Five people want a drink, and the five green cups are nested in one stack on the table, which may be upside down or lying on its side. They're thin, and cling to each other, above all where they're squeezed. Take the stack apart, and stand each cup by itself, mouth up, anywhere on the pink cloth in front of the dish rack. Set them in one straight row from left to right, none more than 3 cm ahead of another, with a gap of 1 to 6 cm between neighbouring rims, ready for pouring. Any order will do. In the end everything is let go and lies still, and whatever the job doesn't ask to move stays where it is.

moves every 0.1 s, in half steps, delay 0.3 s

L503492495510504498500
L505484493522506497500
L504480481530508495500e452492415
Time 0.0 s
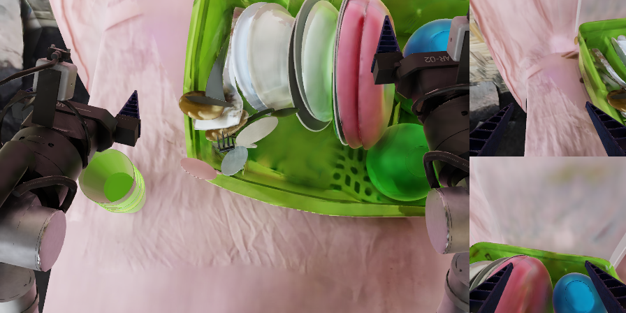C577 R562671335496530595600498505104e566689221 L452697324523556580596499473103e428695219

L510476471535514492500e430480401
L510476453535518490500
L509474440534518488500
L502480421528520489500
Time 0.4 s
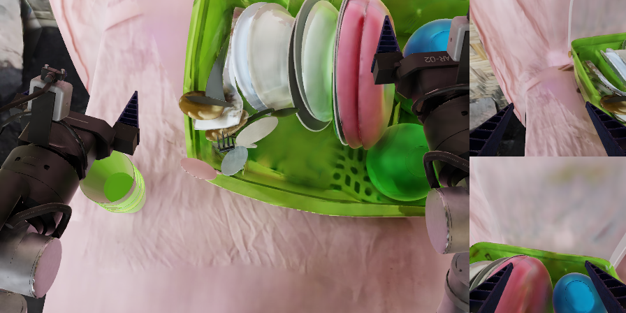C577 R562671335496530595600498505104e566689221 L454692322529539587595501468103e422694206

L498490404520522489500e371384413
L488508394508522492500e345342450
L483526391497524497500
L473542408489524505500
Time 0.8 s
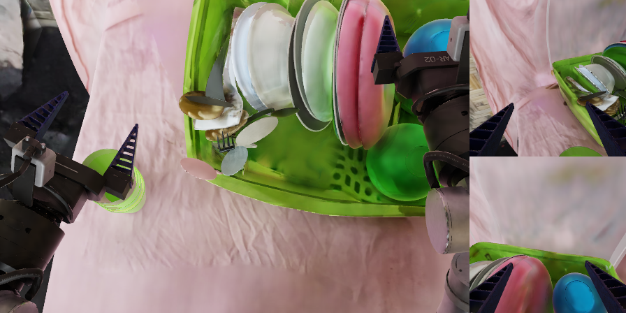C577 R562671335496530595600498505104e566689221 L456685308545513588589502454103e404680186

L466552424485522507500
L466550448488518509500
L465548463488516511500
L479526482493508506500
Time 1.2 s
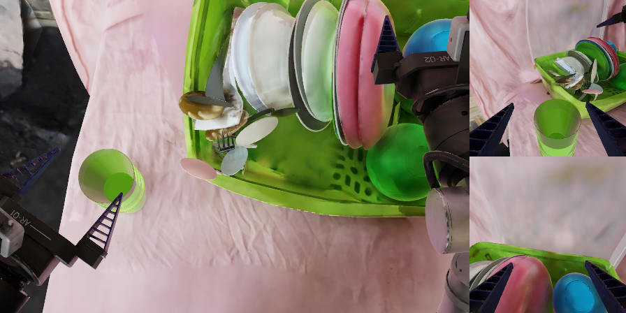C577 R562671335496530595600498505104e566689221 L451689289560513579580501439103e377647185

L492512494
hold
hold
hold
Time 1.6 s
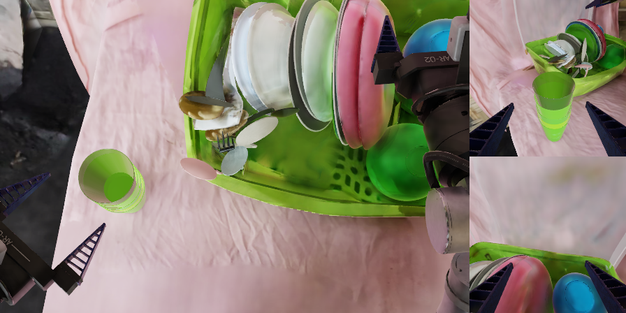C577 R562671335496530595600498505104e566689221 L446696282566520572574501433103e370633195

hold
L509520504
L517540511500502500500
L524560517502504500500
L527574520502504500500
L526582517500506498500
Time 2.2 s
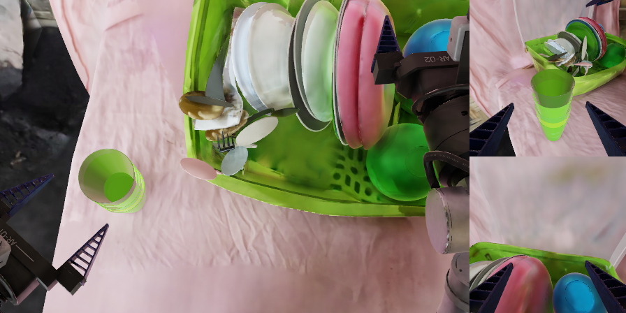C577 R562671335496530595600498505104e566689221 L447699283566521572574500433103e371637195

L524582515500506498500
L523568519
L524552523498504502500
L524530523
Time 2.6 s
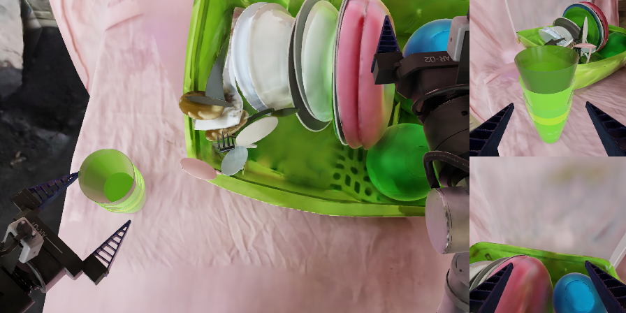C577 R562671335496530595600498505104e566689221 L453715286569519570571500430103e374651200

L522516524
L513506513
L503502505
hold
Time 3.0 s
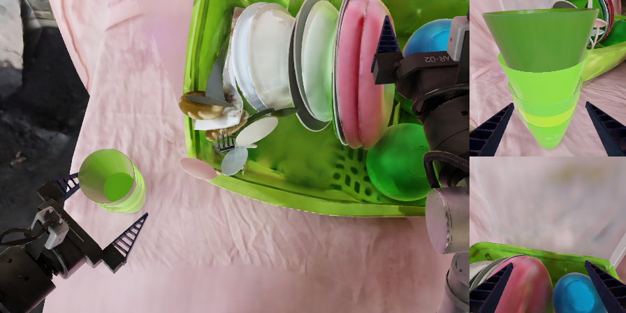C577 R562671335496530595600498505104e566689221 L457724290570520568570500429103e377661206

hold
hold
R500500500500500500493 L500500500500500500461
R500500500500500500493 L500500500500500500461
Re530492495 L500500500500500500476
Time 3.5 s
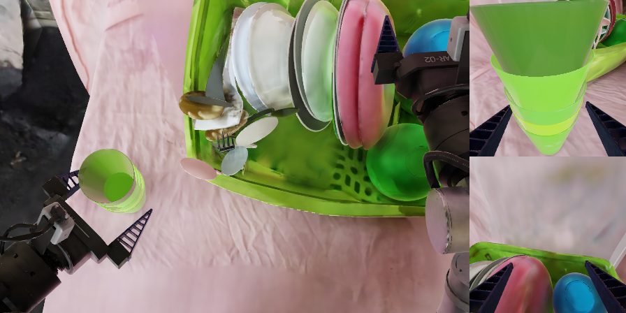C577 R562671335496530595600498505104e566689221 L458724291570520568570500428103e378662207

Re536490494 L500500500500500500491
R484502483495492497500 L502494498500500500491
R467498471491484498500 L503488497500500500491
R450492454487476495500 L506482490502504500490
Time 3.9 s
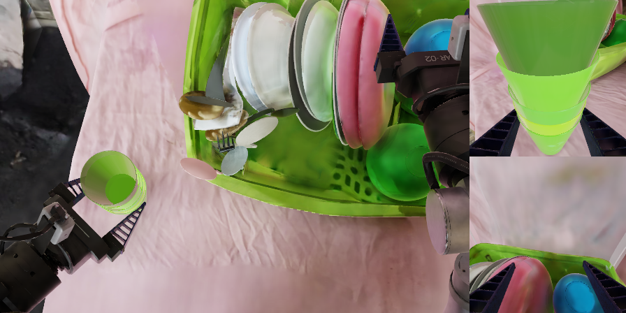C577 R562670335496530595600499505098e568689221 L458724291570520568570500428074e378662207

R437490441484468493500 L508478488504506499490
R419488426482460492500 L517484476502508498490
R411494416477456489500 L523488466502512498490
R407500415478452486500 L528492461502514500490
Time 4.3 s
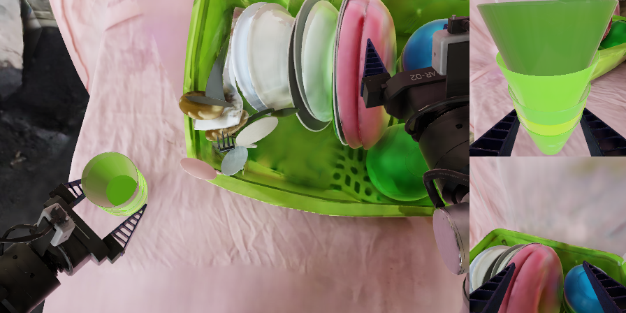C577 R553671328482539590598497520098e573686221 L459722290571520567569501427074e377661206

R405506415478452485500e556446538 L531494464502514500490
R404514413478452483500e555438545 L531494464502514500490
R406520413477450481500 L531496464502514500490
R404528413479450478500 L530496462500514500490
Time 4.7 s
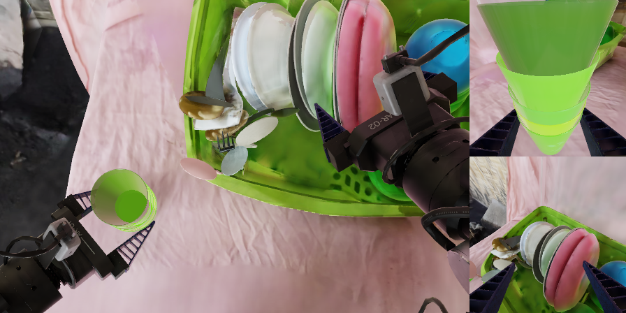C577 R532671310457554572584496554098e580680228 L464721283577519561562501422074e376659207

R407532417481450478500e502444563 L530494462500512500490
R407538415482450477500e496440564 L530496462500510500490
R414544419484452473500 L532498460498508500490
R418544422486454475500 L526500463498506498490
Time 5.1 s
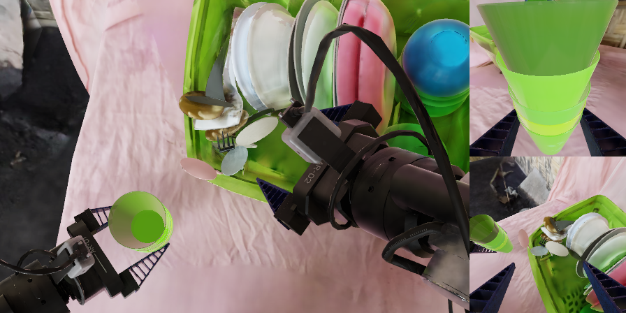C577 R510674291442570542556496583098e582670239 L470721275582520553554501416074e375658209

R429542432491460478500e455456555 L523502466498504498490
R444540443492468481500e470452546 L515508476
R457538455494474481500 L511508483500502498490
R468530466496482484500 L504510491
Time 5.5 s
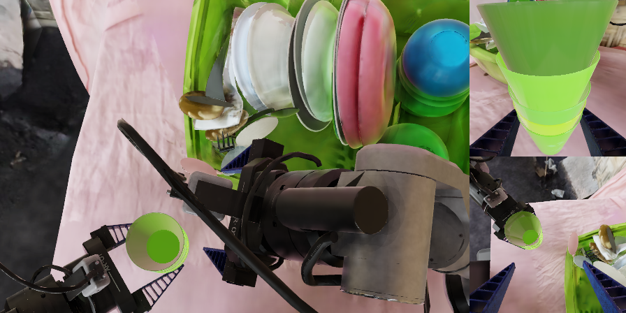C577 R492681275443581516524497597098e575663251 L475721269585520549550501413074e376658208

R478526476497486488500e485462524 L503508497
R496518491496496493500e506466515 L504502499
R512512506499506494500
R514510507497508497500
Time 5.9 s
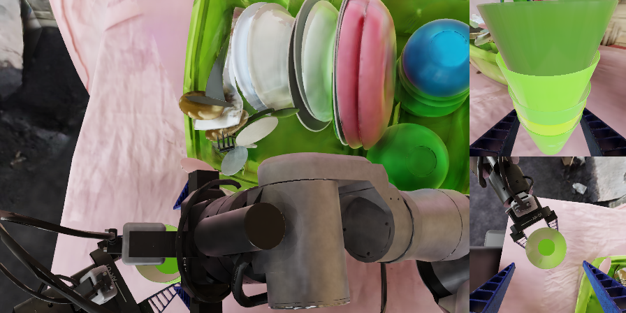C577 R479686263450587500497499600098e565656259 L478724265586521547549500413074e377660207

R513510505497508497500
R513508505497508497500
R512508506497508497500
R507506503
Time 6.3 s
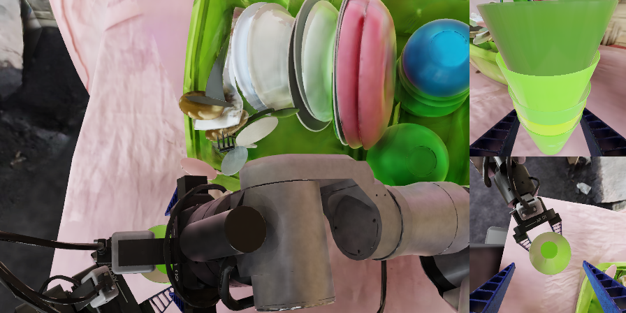C577 R478687263452588499495499600098e565653261 L478724265586521547549500413074e377661206

R505504503
R502502502
hold
hold
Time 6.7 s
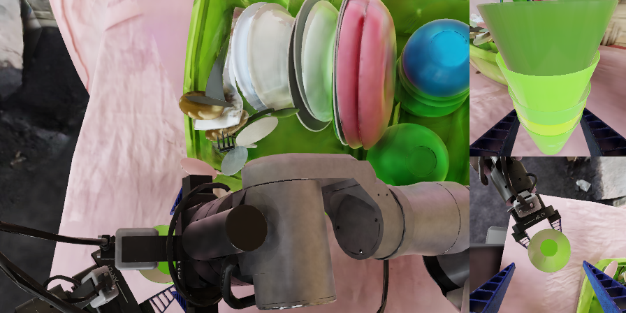C577 R479688263453588499497500600098e566653261 L478724265586520547549500413074e377661206

hold
R492514500
R482528500
R477538497e496498501
R477542497e498496502
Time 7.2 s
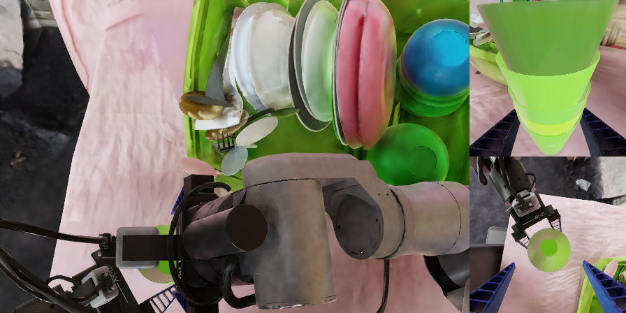C577 R479689263453588499498500600098e566653261 L478724265586520547549500413074e377661206

R488536503
R493528497
R495516497
R497506497
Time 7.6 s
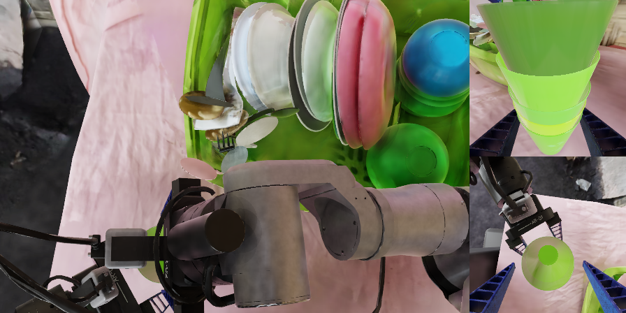C577 R475695264453588499498500600098e565653261 L478724265586520547549500413074e377661206

hold
hold
hold
hold
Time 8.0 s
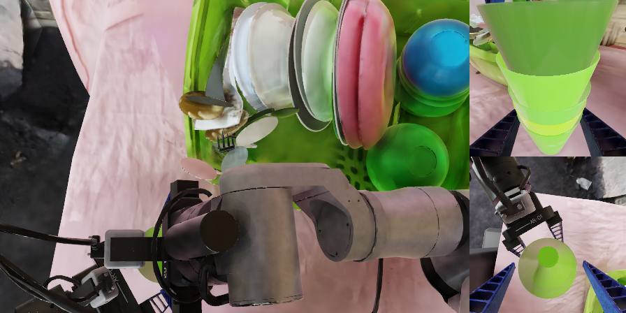C577 R474699264453588499498500600098e565654260 L478724265586520547549500413074e377661206

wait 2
R500500500500498500473
R500500500500498500473
R500498500500500500485
R500498500500500500494
R500482500500500500494
R500464500500500500494
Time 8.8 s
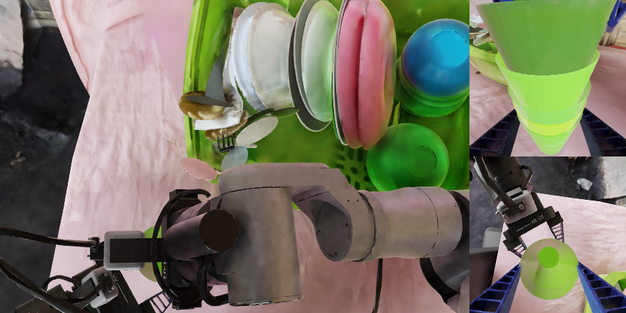C577 R474699263453588499497500600077e564655260 L478724265586520547549500413074e377661206

R498438500502498500504e495452522 L498504500
R498422502e493438524
R499422506
R501428506
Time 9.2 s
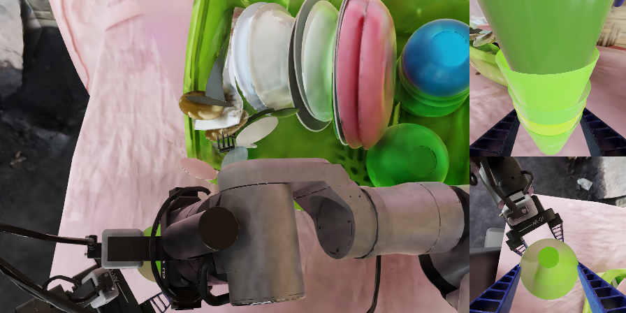C577 R474694263453588498498501600077e564652262 L478723265586520547548500413074e377661206

R501458504
R499486504e507482503
Re508488500
R503500503
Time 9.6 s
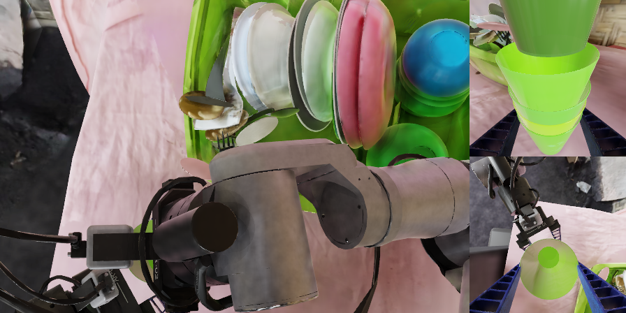C577 R474681263454589498497500600077e562642266 L478724265586520547548500413074e377661206

hold
hold
R524500499
R551500497
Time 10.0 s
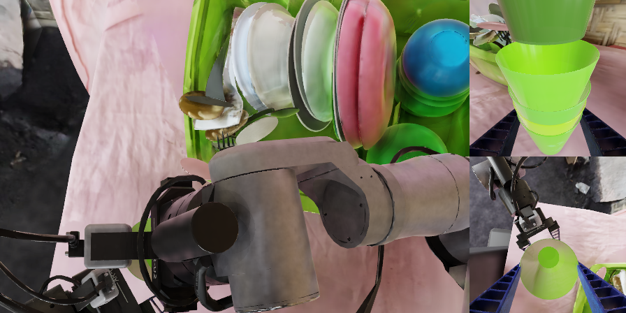C577 R474679263453588499497500600077e563640266 L478724265586520547549500413074e377661206

R576500491
R592502489e600494461
R606522488e617502438
R612540487
R611558483
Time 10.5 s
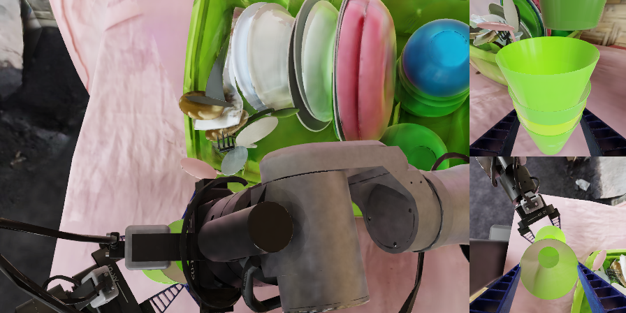C577 R486679262454589499497500600077e574640261 L478724265586520547548500413074e377661206

R607566484
R607572484
R607572484
R607570484
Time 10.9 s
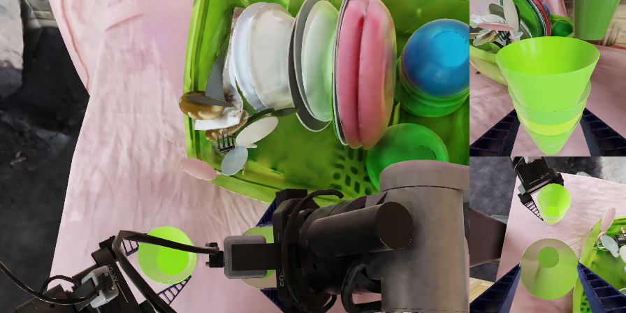C577 R509688260453589499496499600077e597642244 L478724265586520547548500413074e377661206

R605570484e541478382
R593566487e526482406
R582562489
R554562492
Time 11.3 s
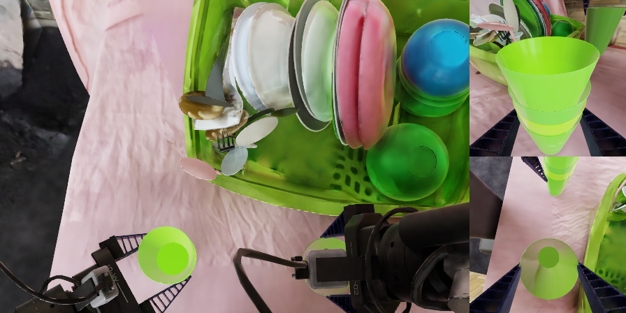C577 R532703258453588499495499600077e612641219 L478724265586520547548500413074e377661206

R529564493
R509552494
R501540496
R498520498
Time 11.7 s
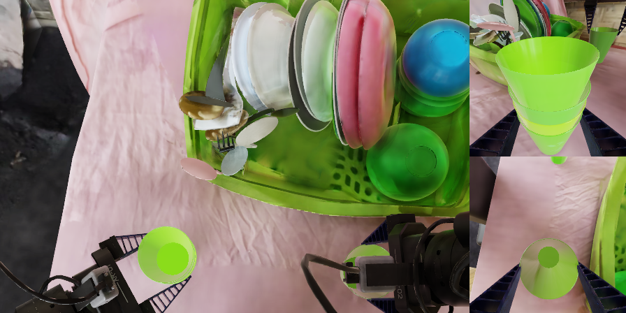C577 R545714256454589499497499600077e615638206 L478724265586520547549500413074e377661206

R498506498
hold
hold
R498500500500500502521
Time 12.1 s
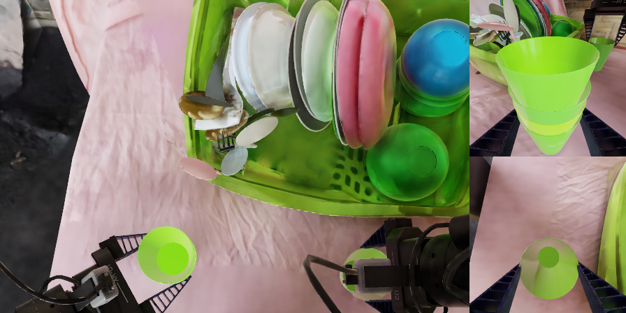C577 R547722256454589499497500600077e614643204 L478724265586520547549500413074e377661206

R500500500500500502521
R500482500498500500514
R500462500
R481444506
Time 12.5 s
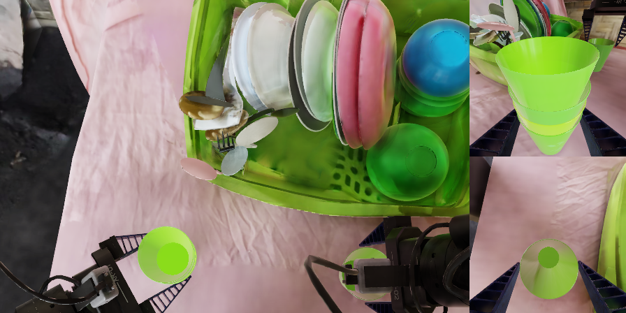C577 R546722256453588499497500600089e614642205 L478724265586520547549500413074e377661206

R460440505
R422450510503498497500
R394464512
R378468512502494500500
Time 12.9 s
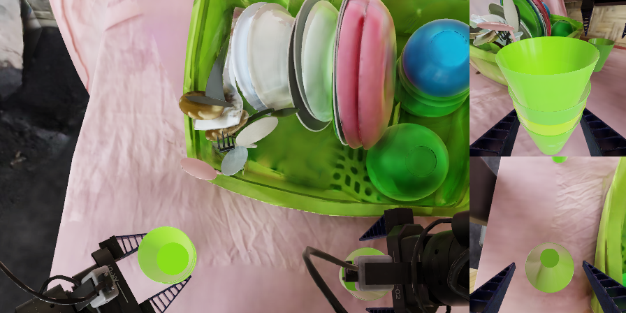C577 R545716256453588498498501600097e615640206 L478724265586520547549500413074e377661206

R378470512502494498500
R376470512503494497500
R376470512503494495500
R381472511
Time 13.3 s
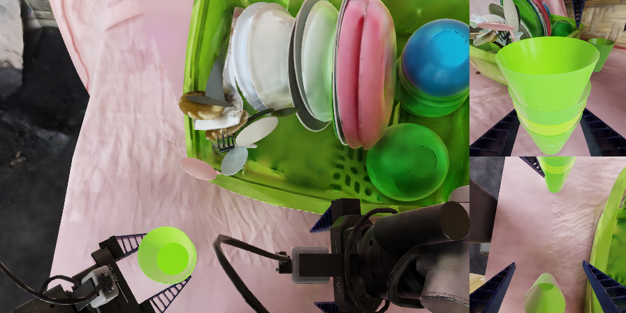C577 R523707259455590499499501600097e605650226 L478724265586520547549500413074e377661206

R384474512502498498500
R396484512
R404492510500498498500
R428514506e433478538
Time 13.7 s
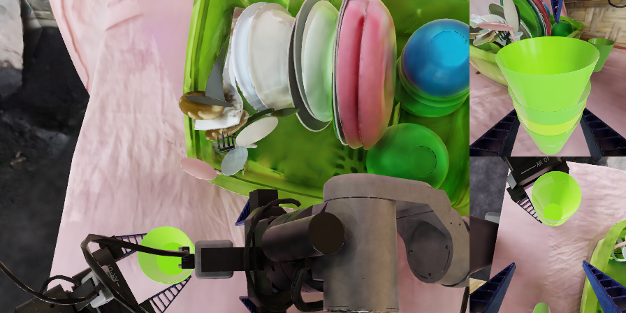C577 R497701261458591499497500600097e584656250 L478724265586520547549500413074e377661206

R444530507e454484523
R464534506
R473530500
R488516501
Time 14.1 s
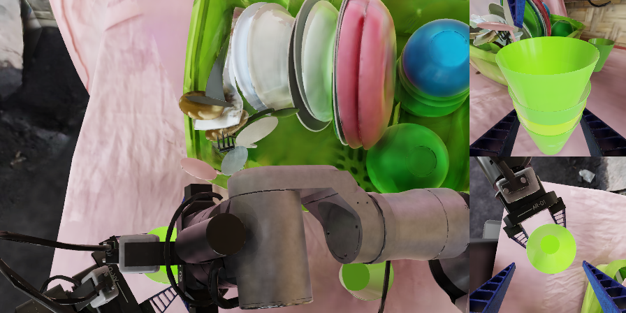C577 R479701263458591499497500600097e566654260 L478724265586520547549500413074e377661206

R496506499
hold
hold
hold
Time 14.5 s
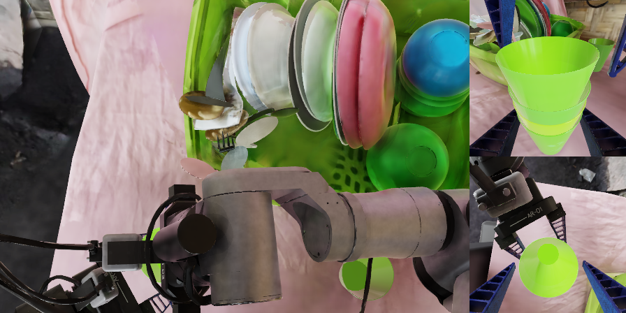C577 R474706264459591499497500600097e562655261 L478724265586520547549500413074e377661206

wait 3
R500500498500500498473
R500500498500500498473
R500498500502500500485
R502498502500500500494
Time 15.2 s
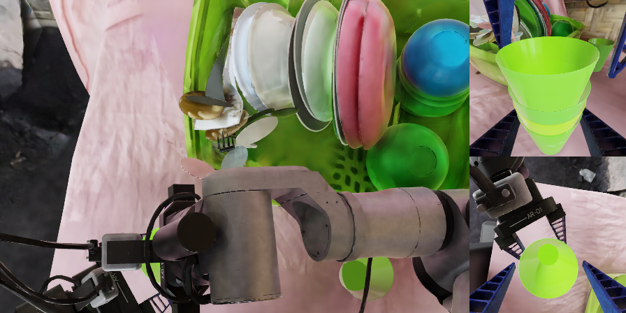C577 R474706264459591498497500600092e562655261 L478724265586520547549500413074e377661206

R502482500500500500494
R500464500500500500494
R498438500502500500504
R498422502e491442525
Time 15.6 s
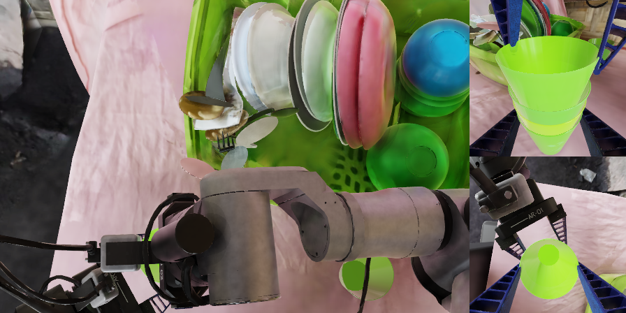C577 R474706263459591498496500600077e562655261 L478724265586520547548500413074e377661206

R497422503e495436522
R499428506
R499460504
R499488504
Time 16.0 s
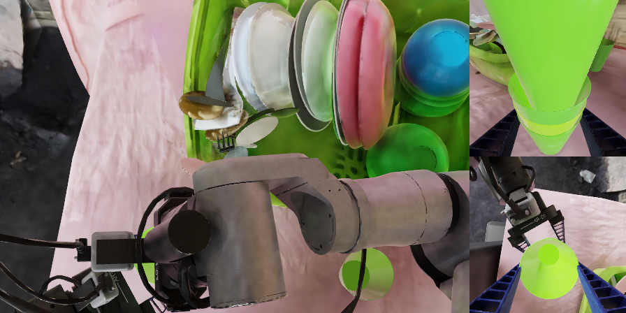C577 R474693263460591498497501600077e560647264 L478724265586520547548500413074e377661206

hold
hold
R526500498
R552500496
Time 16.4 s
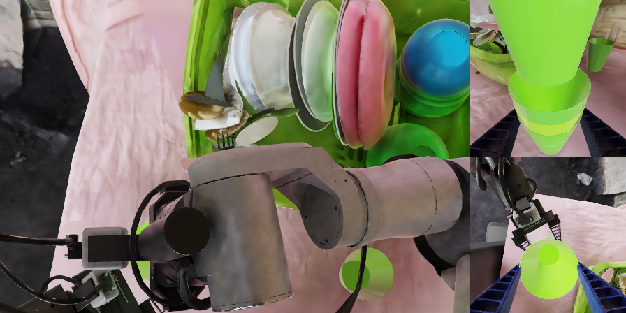C577 R474686263459591499497500600077e560642266 L478724265586520547548500413074e377661206

R580502492
R598502488e606488463
R607532486e620500442
R610560487
R605580482
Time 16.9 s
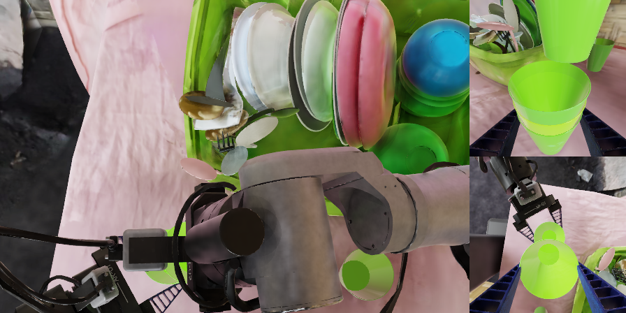C577 R484686263460591499497500600077e569642263 L478724265586520547548500413074e377661206

R597588484
R584586483
R574580483
R548574487
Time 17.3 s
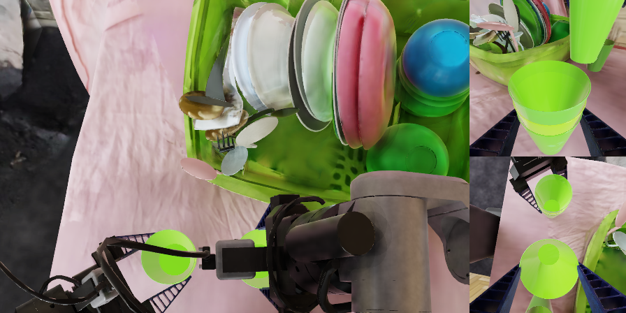C577 R509699261459591500496499600077e595645246 L478724265586520547548500413074e377661206

R527570492
R511556495e499532476
R505544497e494530485
R500520498
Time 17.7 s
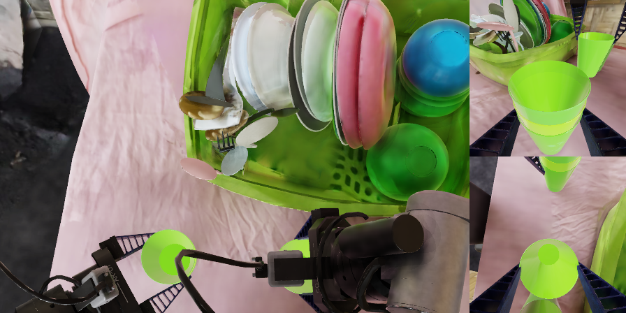C577 R522715259459591500496499600077e605648230 L478724265586520547548500413074e377661206

R500506498
hold
hold
R498500498500500500521
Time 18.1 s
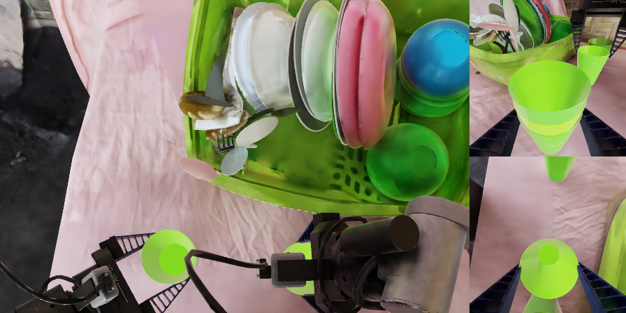C577 R523722258460592499497500600077e605652227 L478724265586520547548500413074e377661206

R498500498500500500521
R498480498498500500514
R498460498
R479444509
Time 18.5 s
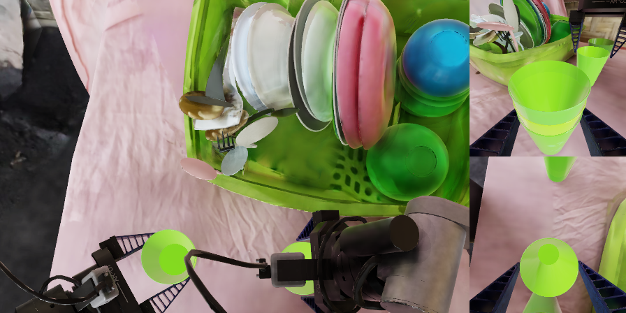C577 R523722258460591499497500600089e605652227 L478724265586520547548500413074e377661206

R461438509
R419450513503498503500
R391466515
R380474513503498503500
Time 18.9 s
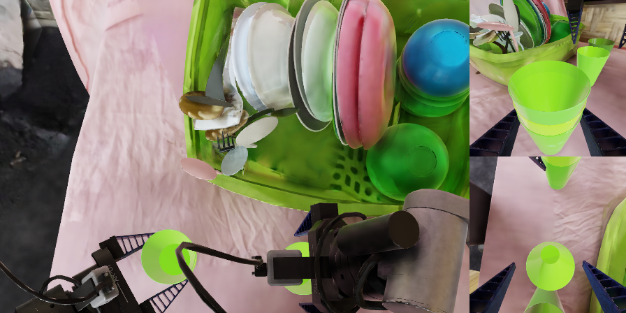C577 R520714258460592498498502600097e602651232 L478724265586520547548500413074e377661206

R381476517
R392484513500498502500
R402490512e406512546
R427514511
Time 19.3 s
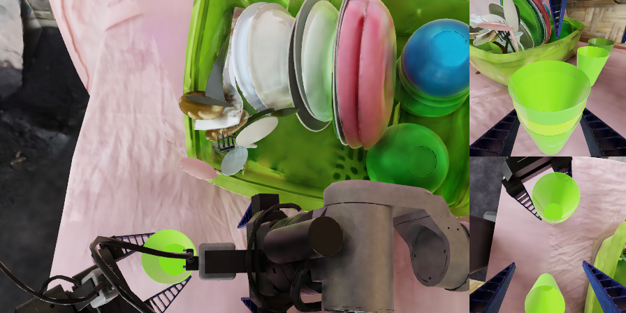C577 R501708260457590499498500600097e589655247 L478724265586520547548500413074e377661206

R443532509
R462536505
R472528504
R486516503
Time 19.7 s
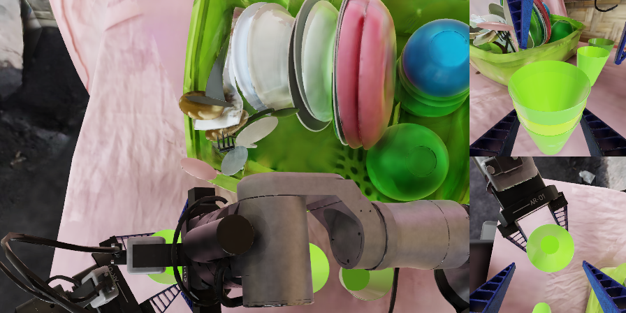C577 R480706263456590499497500600097e569658257 L478724265586520547548500413074e377661206

R498506500
R500500500
hold
R500500500500500502473
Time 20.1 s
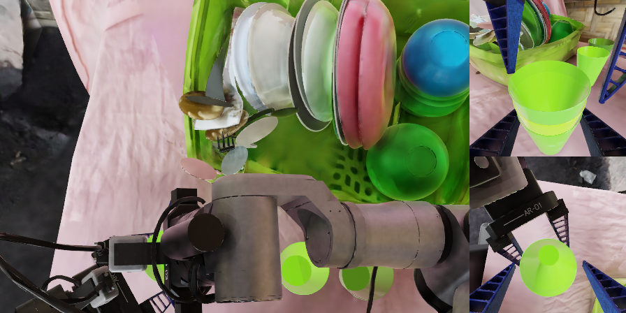C577 R474712263457590499497500600097e564661257 L478724265586520547548500413074e377661206

R500500500500500502473
R502500500500500500485
R500498502500500500494
R500478502500500500494
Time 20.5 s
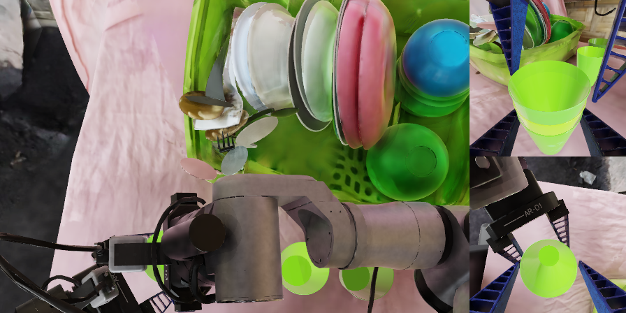C577 R474712263456590498497500600081e564661257 L478724265586520548549500413074e377661206

R500458502500500500494
R498430502502500502504
R498410500
R497410503
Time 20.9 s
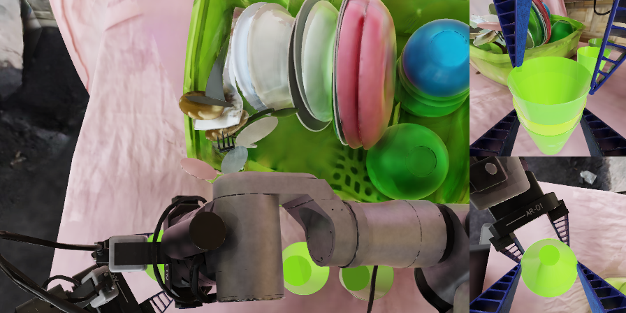C577 R474710263457590498497501600077e563659258 L478724265586520548549500413074e377661206

R495418503
R496454501e496456517
R496486501e504474509
hold
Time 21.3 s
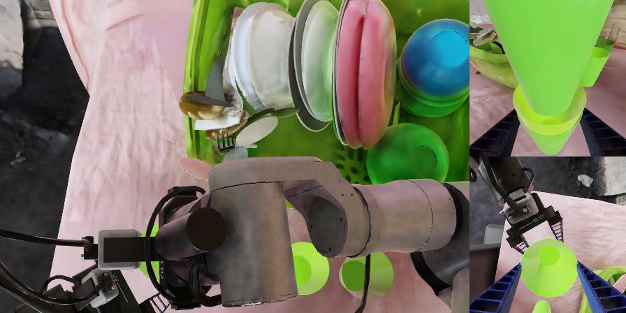C577 R475693263456590499497500600077e562652262 L478724265586520548549500413074e377661206

hold
hold
R524500497 L488496501
R550500495 L474490504
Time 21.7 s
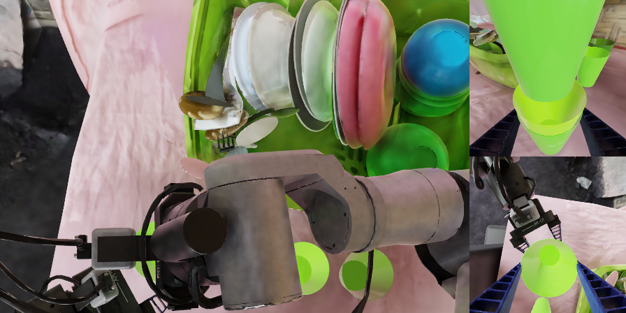C577 R474689263456590499497499600077e561647264 L478724265586520548549500413074e377661206

R576502491 L456490506
R592504489e596488463 L446494506
R578546490e589510451 L440502506
R558586493 L440502506
R536604486 L440506506
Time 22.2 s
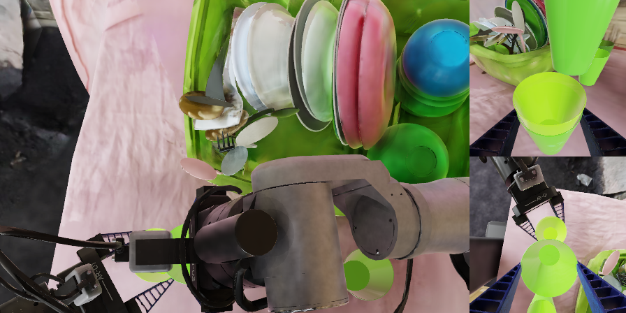C577 R486690262456590499497500600077e573648260 L472722266586520547548500412074e375656208

R518600490 L442510505
R508586490 L458512504
R509574494 L470514503
R507554496 L485508499
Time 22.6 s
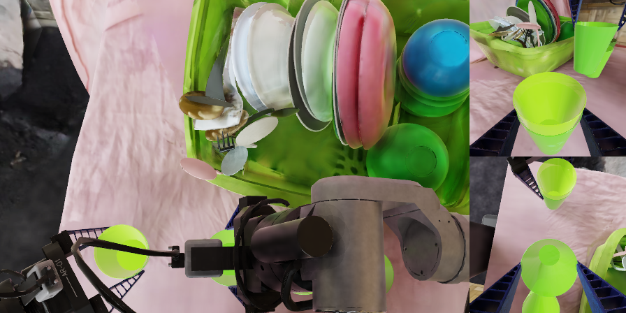C577 R496703262456590500497498600077e586653250 L461722267586520548549500413074e372650210

R505542495 L496504499
R503522497
R502508498
hold
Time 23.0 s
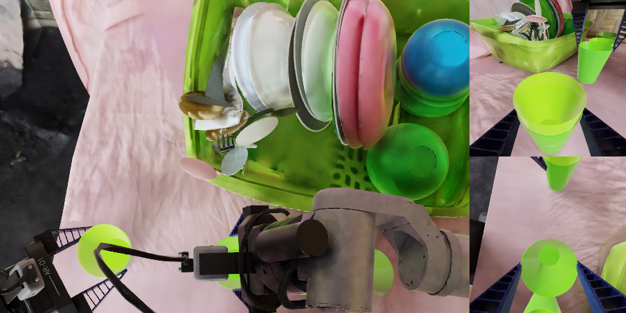C577 R498719261456590499497499600077e588660244 L454724268586520548549500413074e372649211

hold
R500500500498500500521
R500500500498500500521
R498480502500500500514
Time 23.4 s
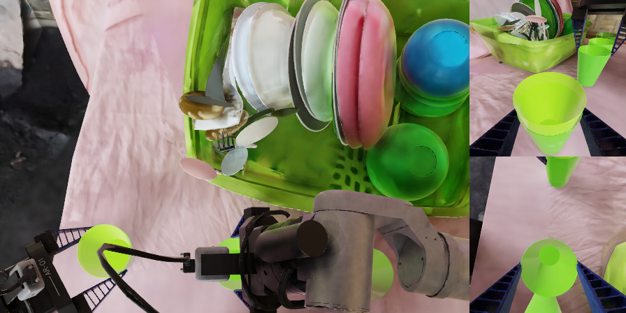C577 R498721261456590499497499600077e588661243 L454724267586520548549500413074e372649211

R498462500
R476448503501498504500
R458444506501496506500
R418460511501494512500
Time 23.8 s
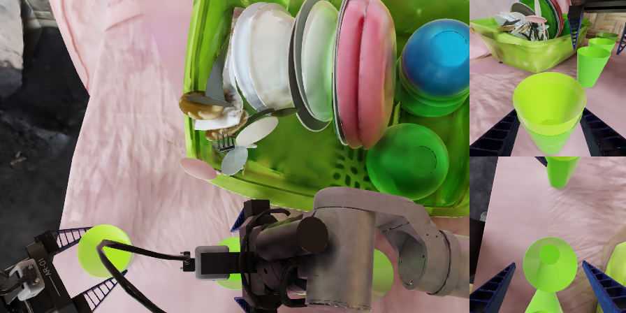C577 R498719260456590498497501600097e587660245 L454724267586520548549500413074e372649211

R391482517499492515500
R382492515497492515500
R382494515499492515500
R394500512499494513500e419526513
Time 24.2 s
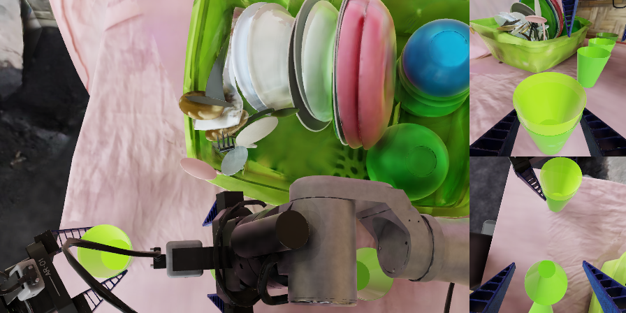C577 R485710262450587497493500600097e579659251 L454724267586520548549500413074e372649211

R406506509498496511500e426524507
R428522508498498509500
R446538506497498505500
R464538502
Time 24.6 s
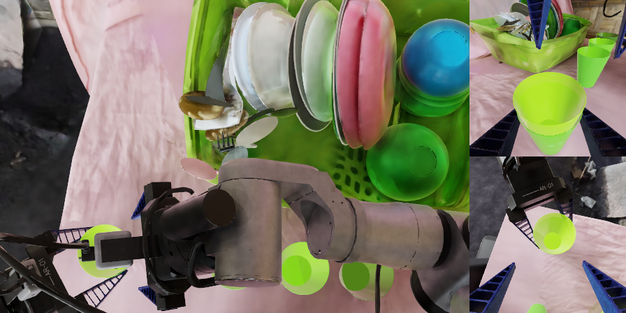C577 R464709265443582494488499599097e564663256 L454724267586520548549500413074e372649211

R473532500
R488518501
R498506498e499494504
Re503492505
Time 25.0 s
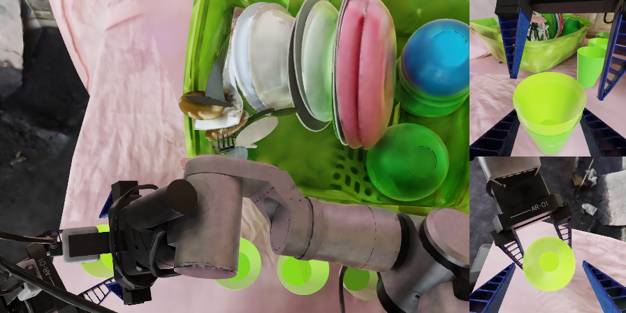C577 R451715266439579492487500599097e554667255 L454724267586520548549500413074e372649211

hold
hold
hold
R502500500500500500473
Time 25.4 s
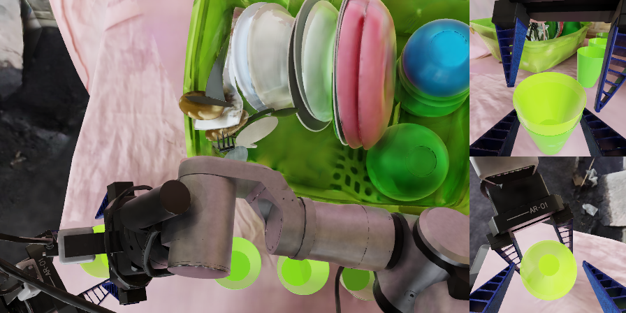C577 R450716266439579492487500599097e553667256 L454724267586520548549500413074e372649211

R500500500500500500473
R500500498500498500485
R500498500500500500494
R498478500500500500494e504478516
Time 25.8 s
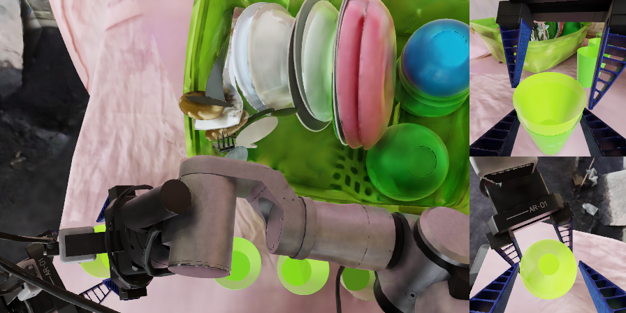C577 R450717266439579492487500599086e553667256 L454724267586520548549500413074e372649211

R498458500502500500494e503468522
R500432502502498502504
R500414498
R498412502
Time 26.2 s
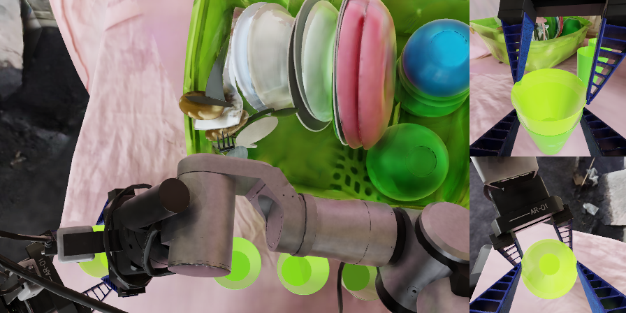C577 R450714266439579492488501599077e553664257 L454724267586520547548500413074e372649211

R498420500
R500454502
R500486500
hold
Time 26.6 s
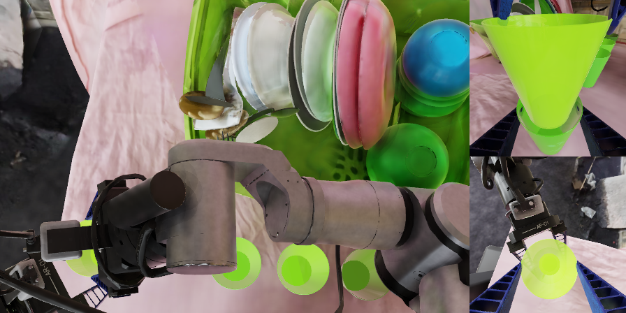C577 R450698266439579492487501599077e552657262 L454724267586520547548500413074e372649211

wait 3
R524500497
R546500496
R568500493500504500500
R582500489
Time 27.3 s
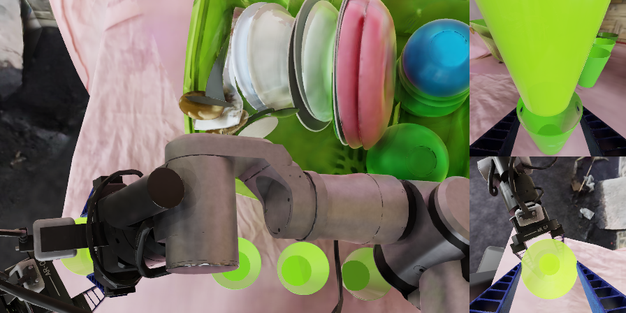C577 R451694266439579492487500599077e553654263 L454724267586520547548500413074e372649211

R577532488500506500500
R566562491500508500500
R540582487
R515586493498504500500
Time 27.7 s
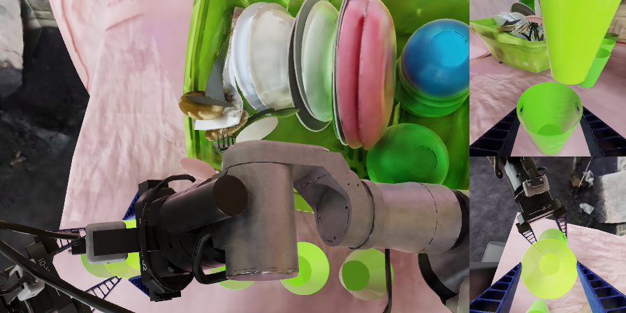C577 R465695265439579494490500599077e566656259 L454724267586520547548500413074e372649211

R506576492
R509566494 L500502500
R506548499500502500500e504530472
R506538499e501526477 L498504500
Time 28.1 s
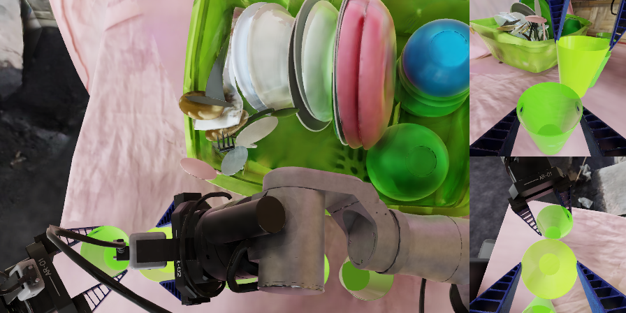C577 R472711264438579496493500600077e575664250 L454724267586520547548500413074e372649211

R500518498
R498506498
hold
hold
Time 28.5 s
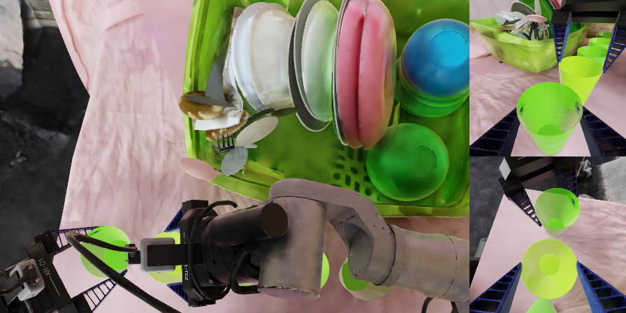C577 R474720263439579497494500600077e576669246 L454724267586520548549500413074e372649211

hold
R498500500500500500527 L500500500500502500530
R498500500500500500527 L500500500500502500530
R502480500500500500518 L500498500500500500520
R504460501
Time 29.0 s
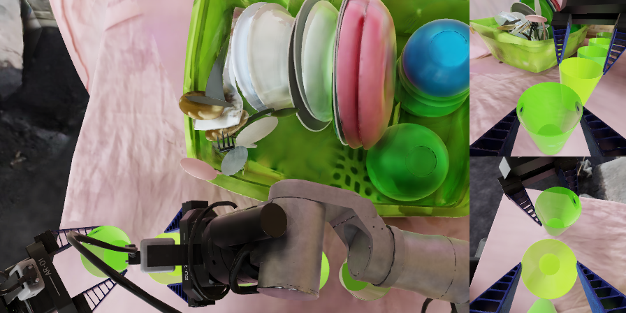C577 R473721263439579497494500600081e576669246 L454724267586520547548500412078e372650211

R513430505 L467484483
R523416503 L433470466
R544408504 L437464465
R563406504 L453458474
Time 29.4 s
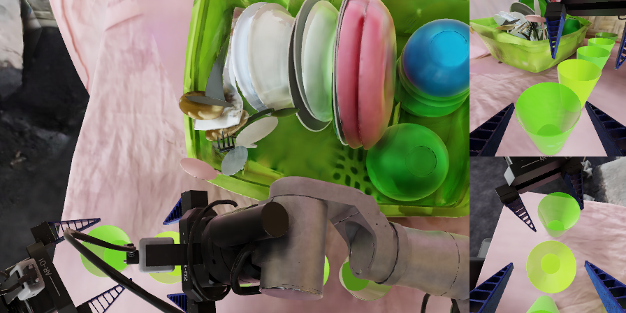C577 R474715262439579496494501600103e577667247 L453724267586520547548500412102e371648212

R569420507 L471454482
R567436507 L480458486
R559454505e542478476 L490464492
R550466503e533488476 L495470495
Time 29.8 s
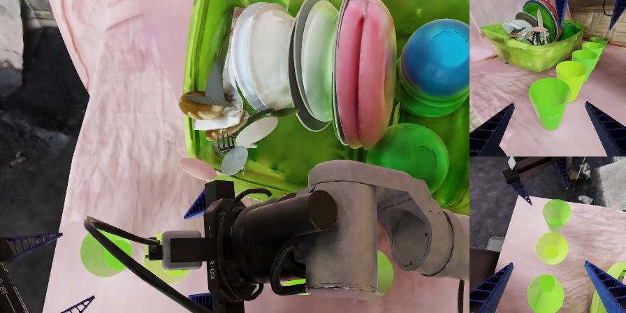C577 R485697262439579496494501600103e584658248 L441716261586520547548500412102e369636211

R527484500 L500482498
R509496502 L500494498
hold
hold
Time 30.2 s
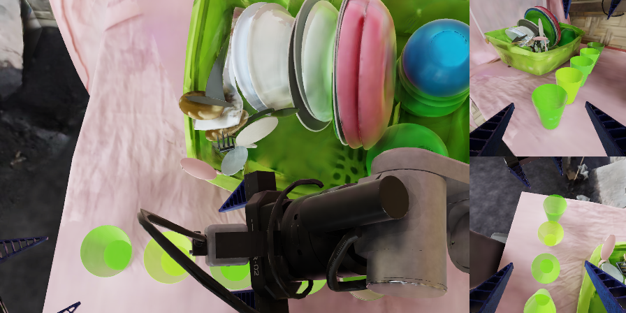C577 R495688263439579496494500600103e592653245 L439709259586520547548500412102e368629213

hold
hold
hold
hold
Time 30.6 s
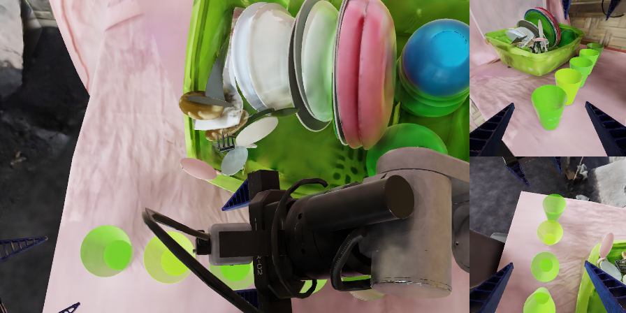C577 R496688263439579497494500600103e593653244 L439709259586520547548500412102e368628213

hold
hold
hold
hold
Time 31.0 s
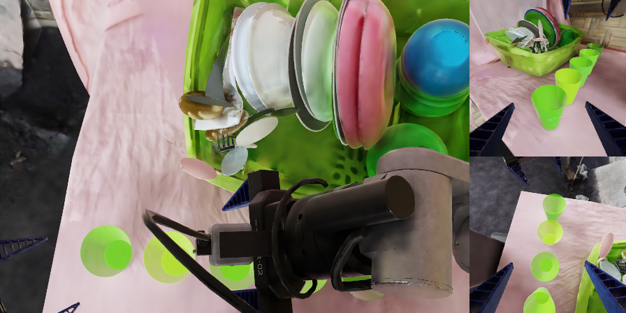C577 R496688263439579497494500600103e593653244 L439709259586520547548500412102e368628213

hold
hold
hold
hold
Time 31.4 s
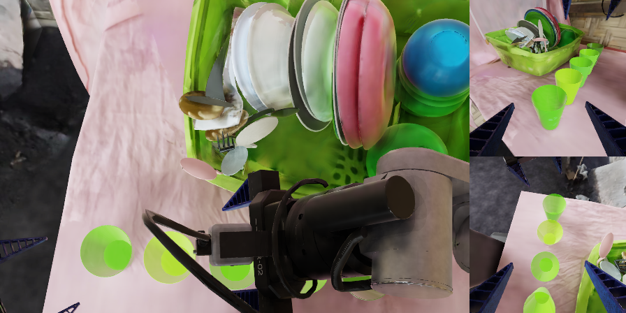C577 R496688263439579497494500600103e593653244 L439709259586520547548500412102e368628213

done
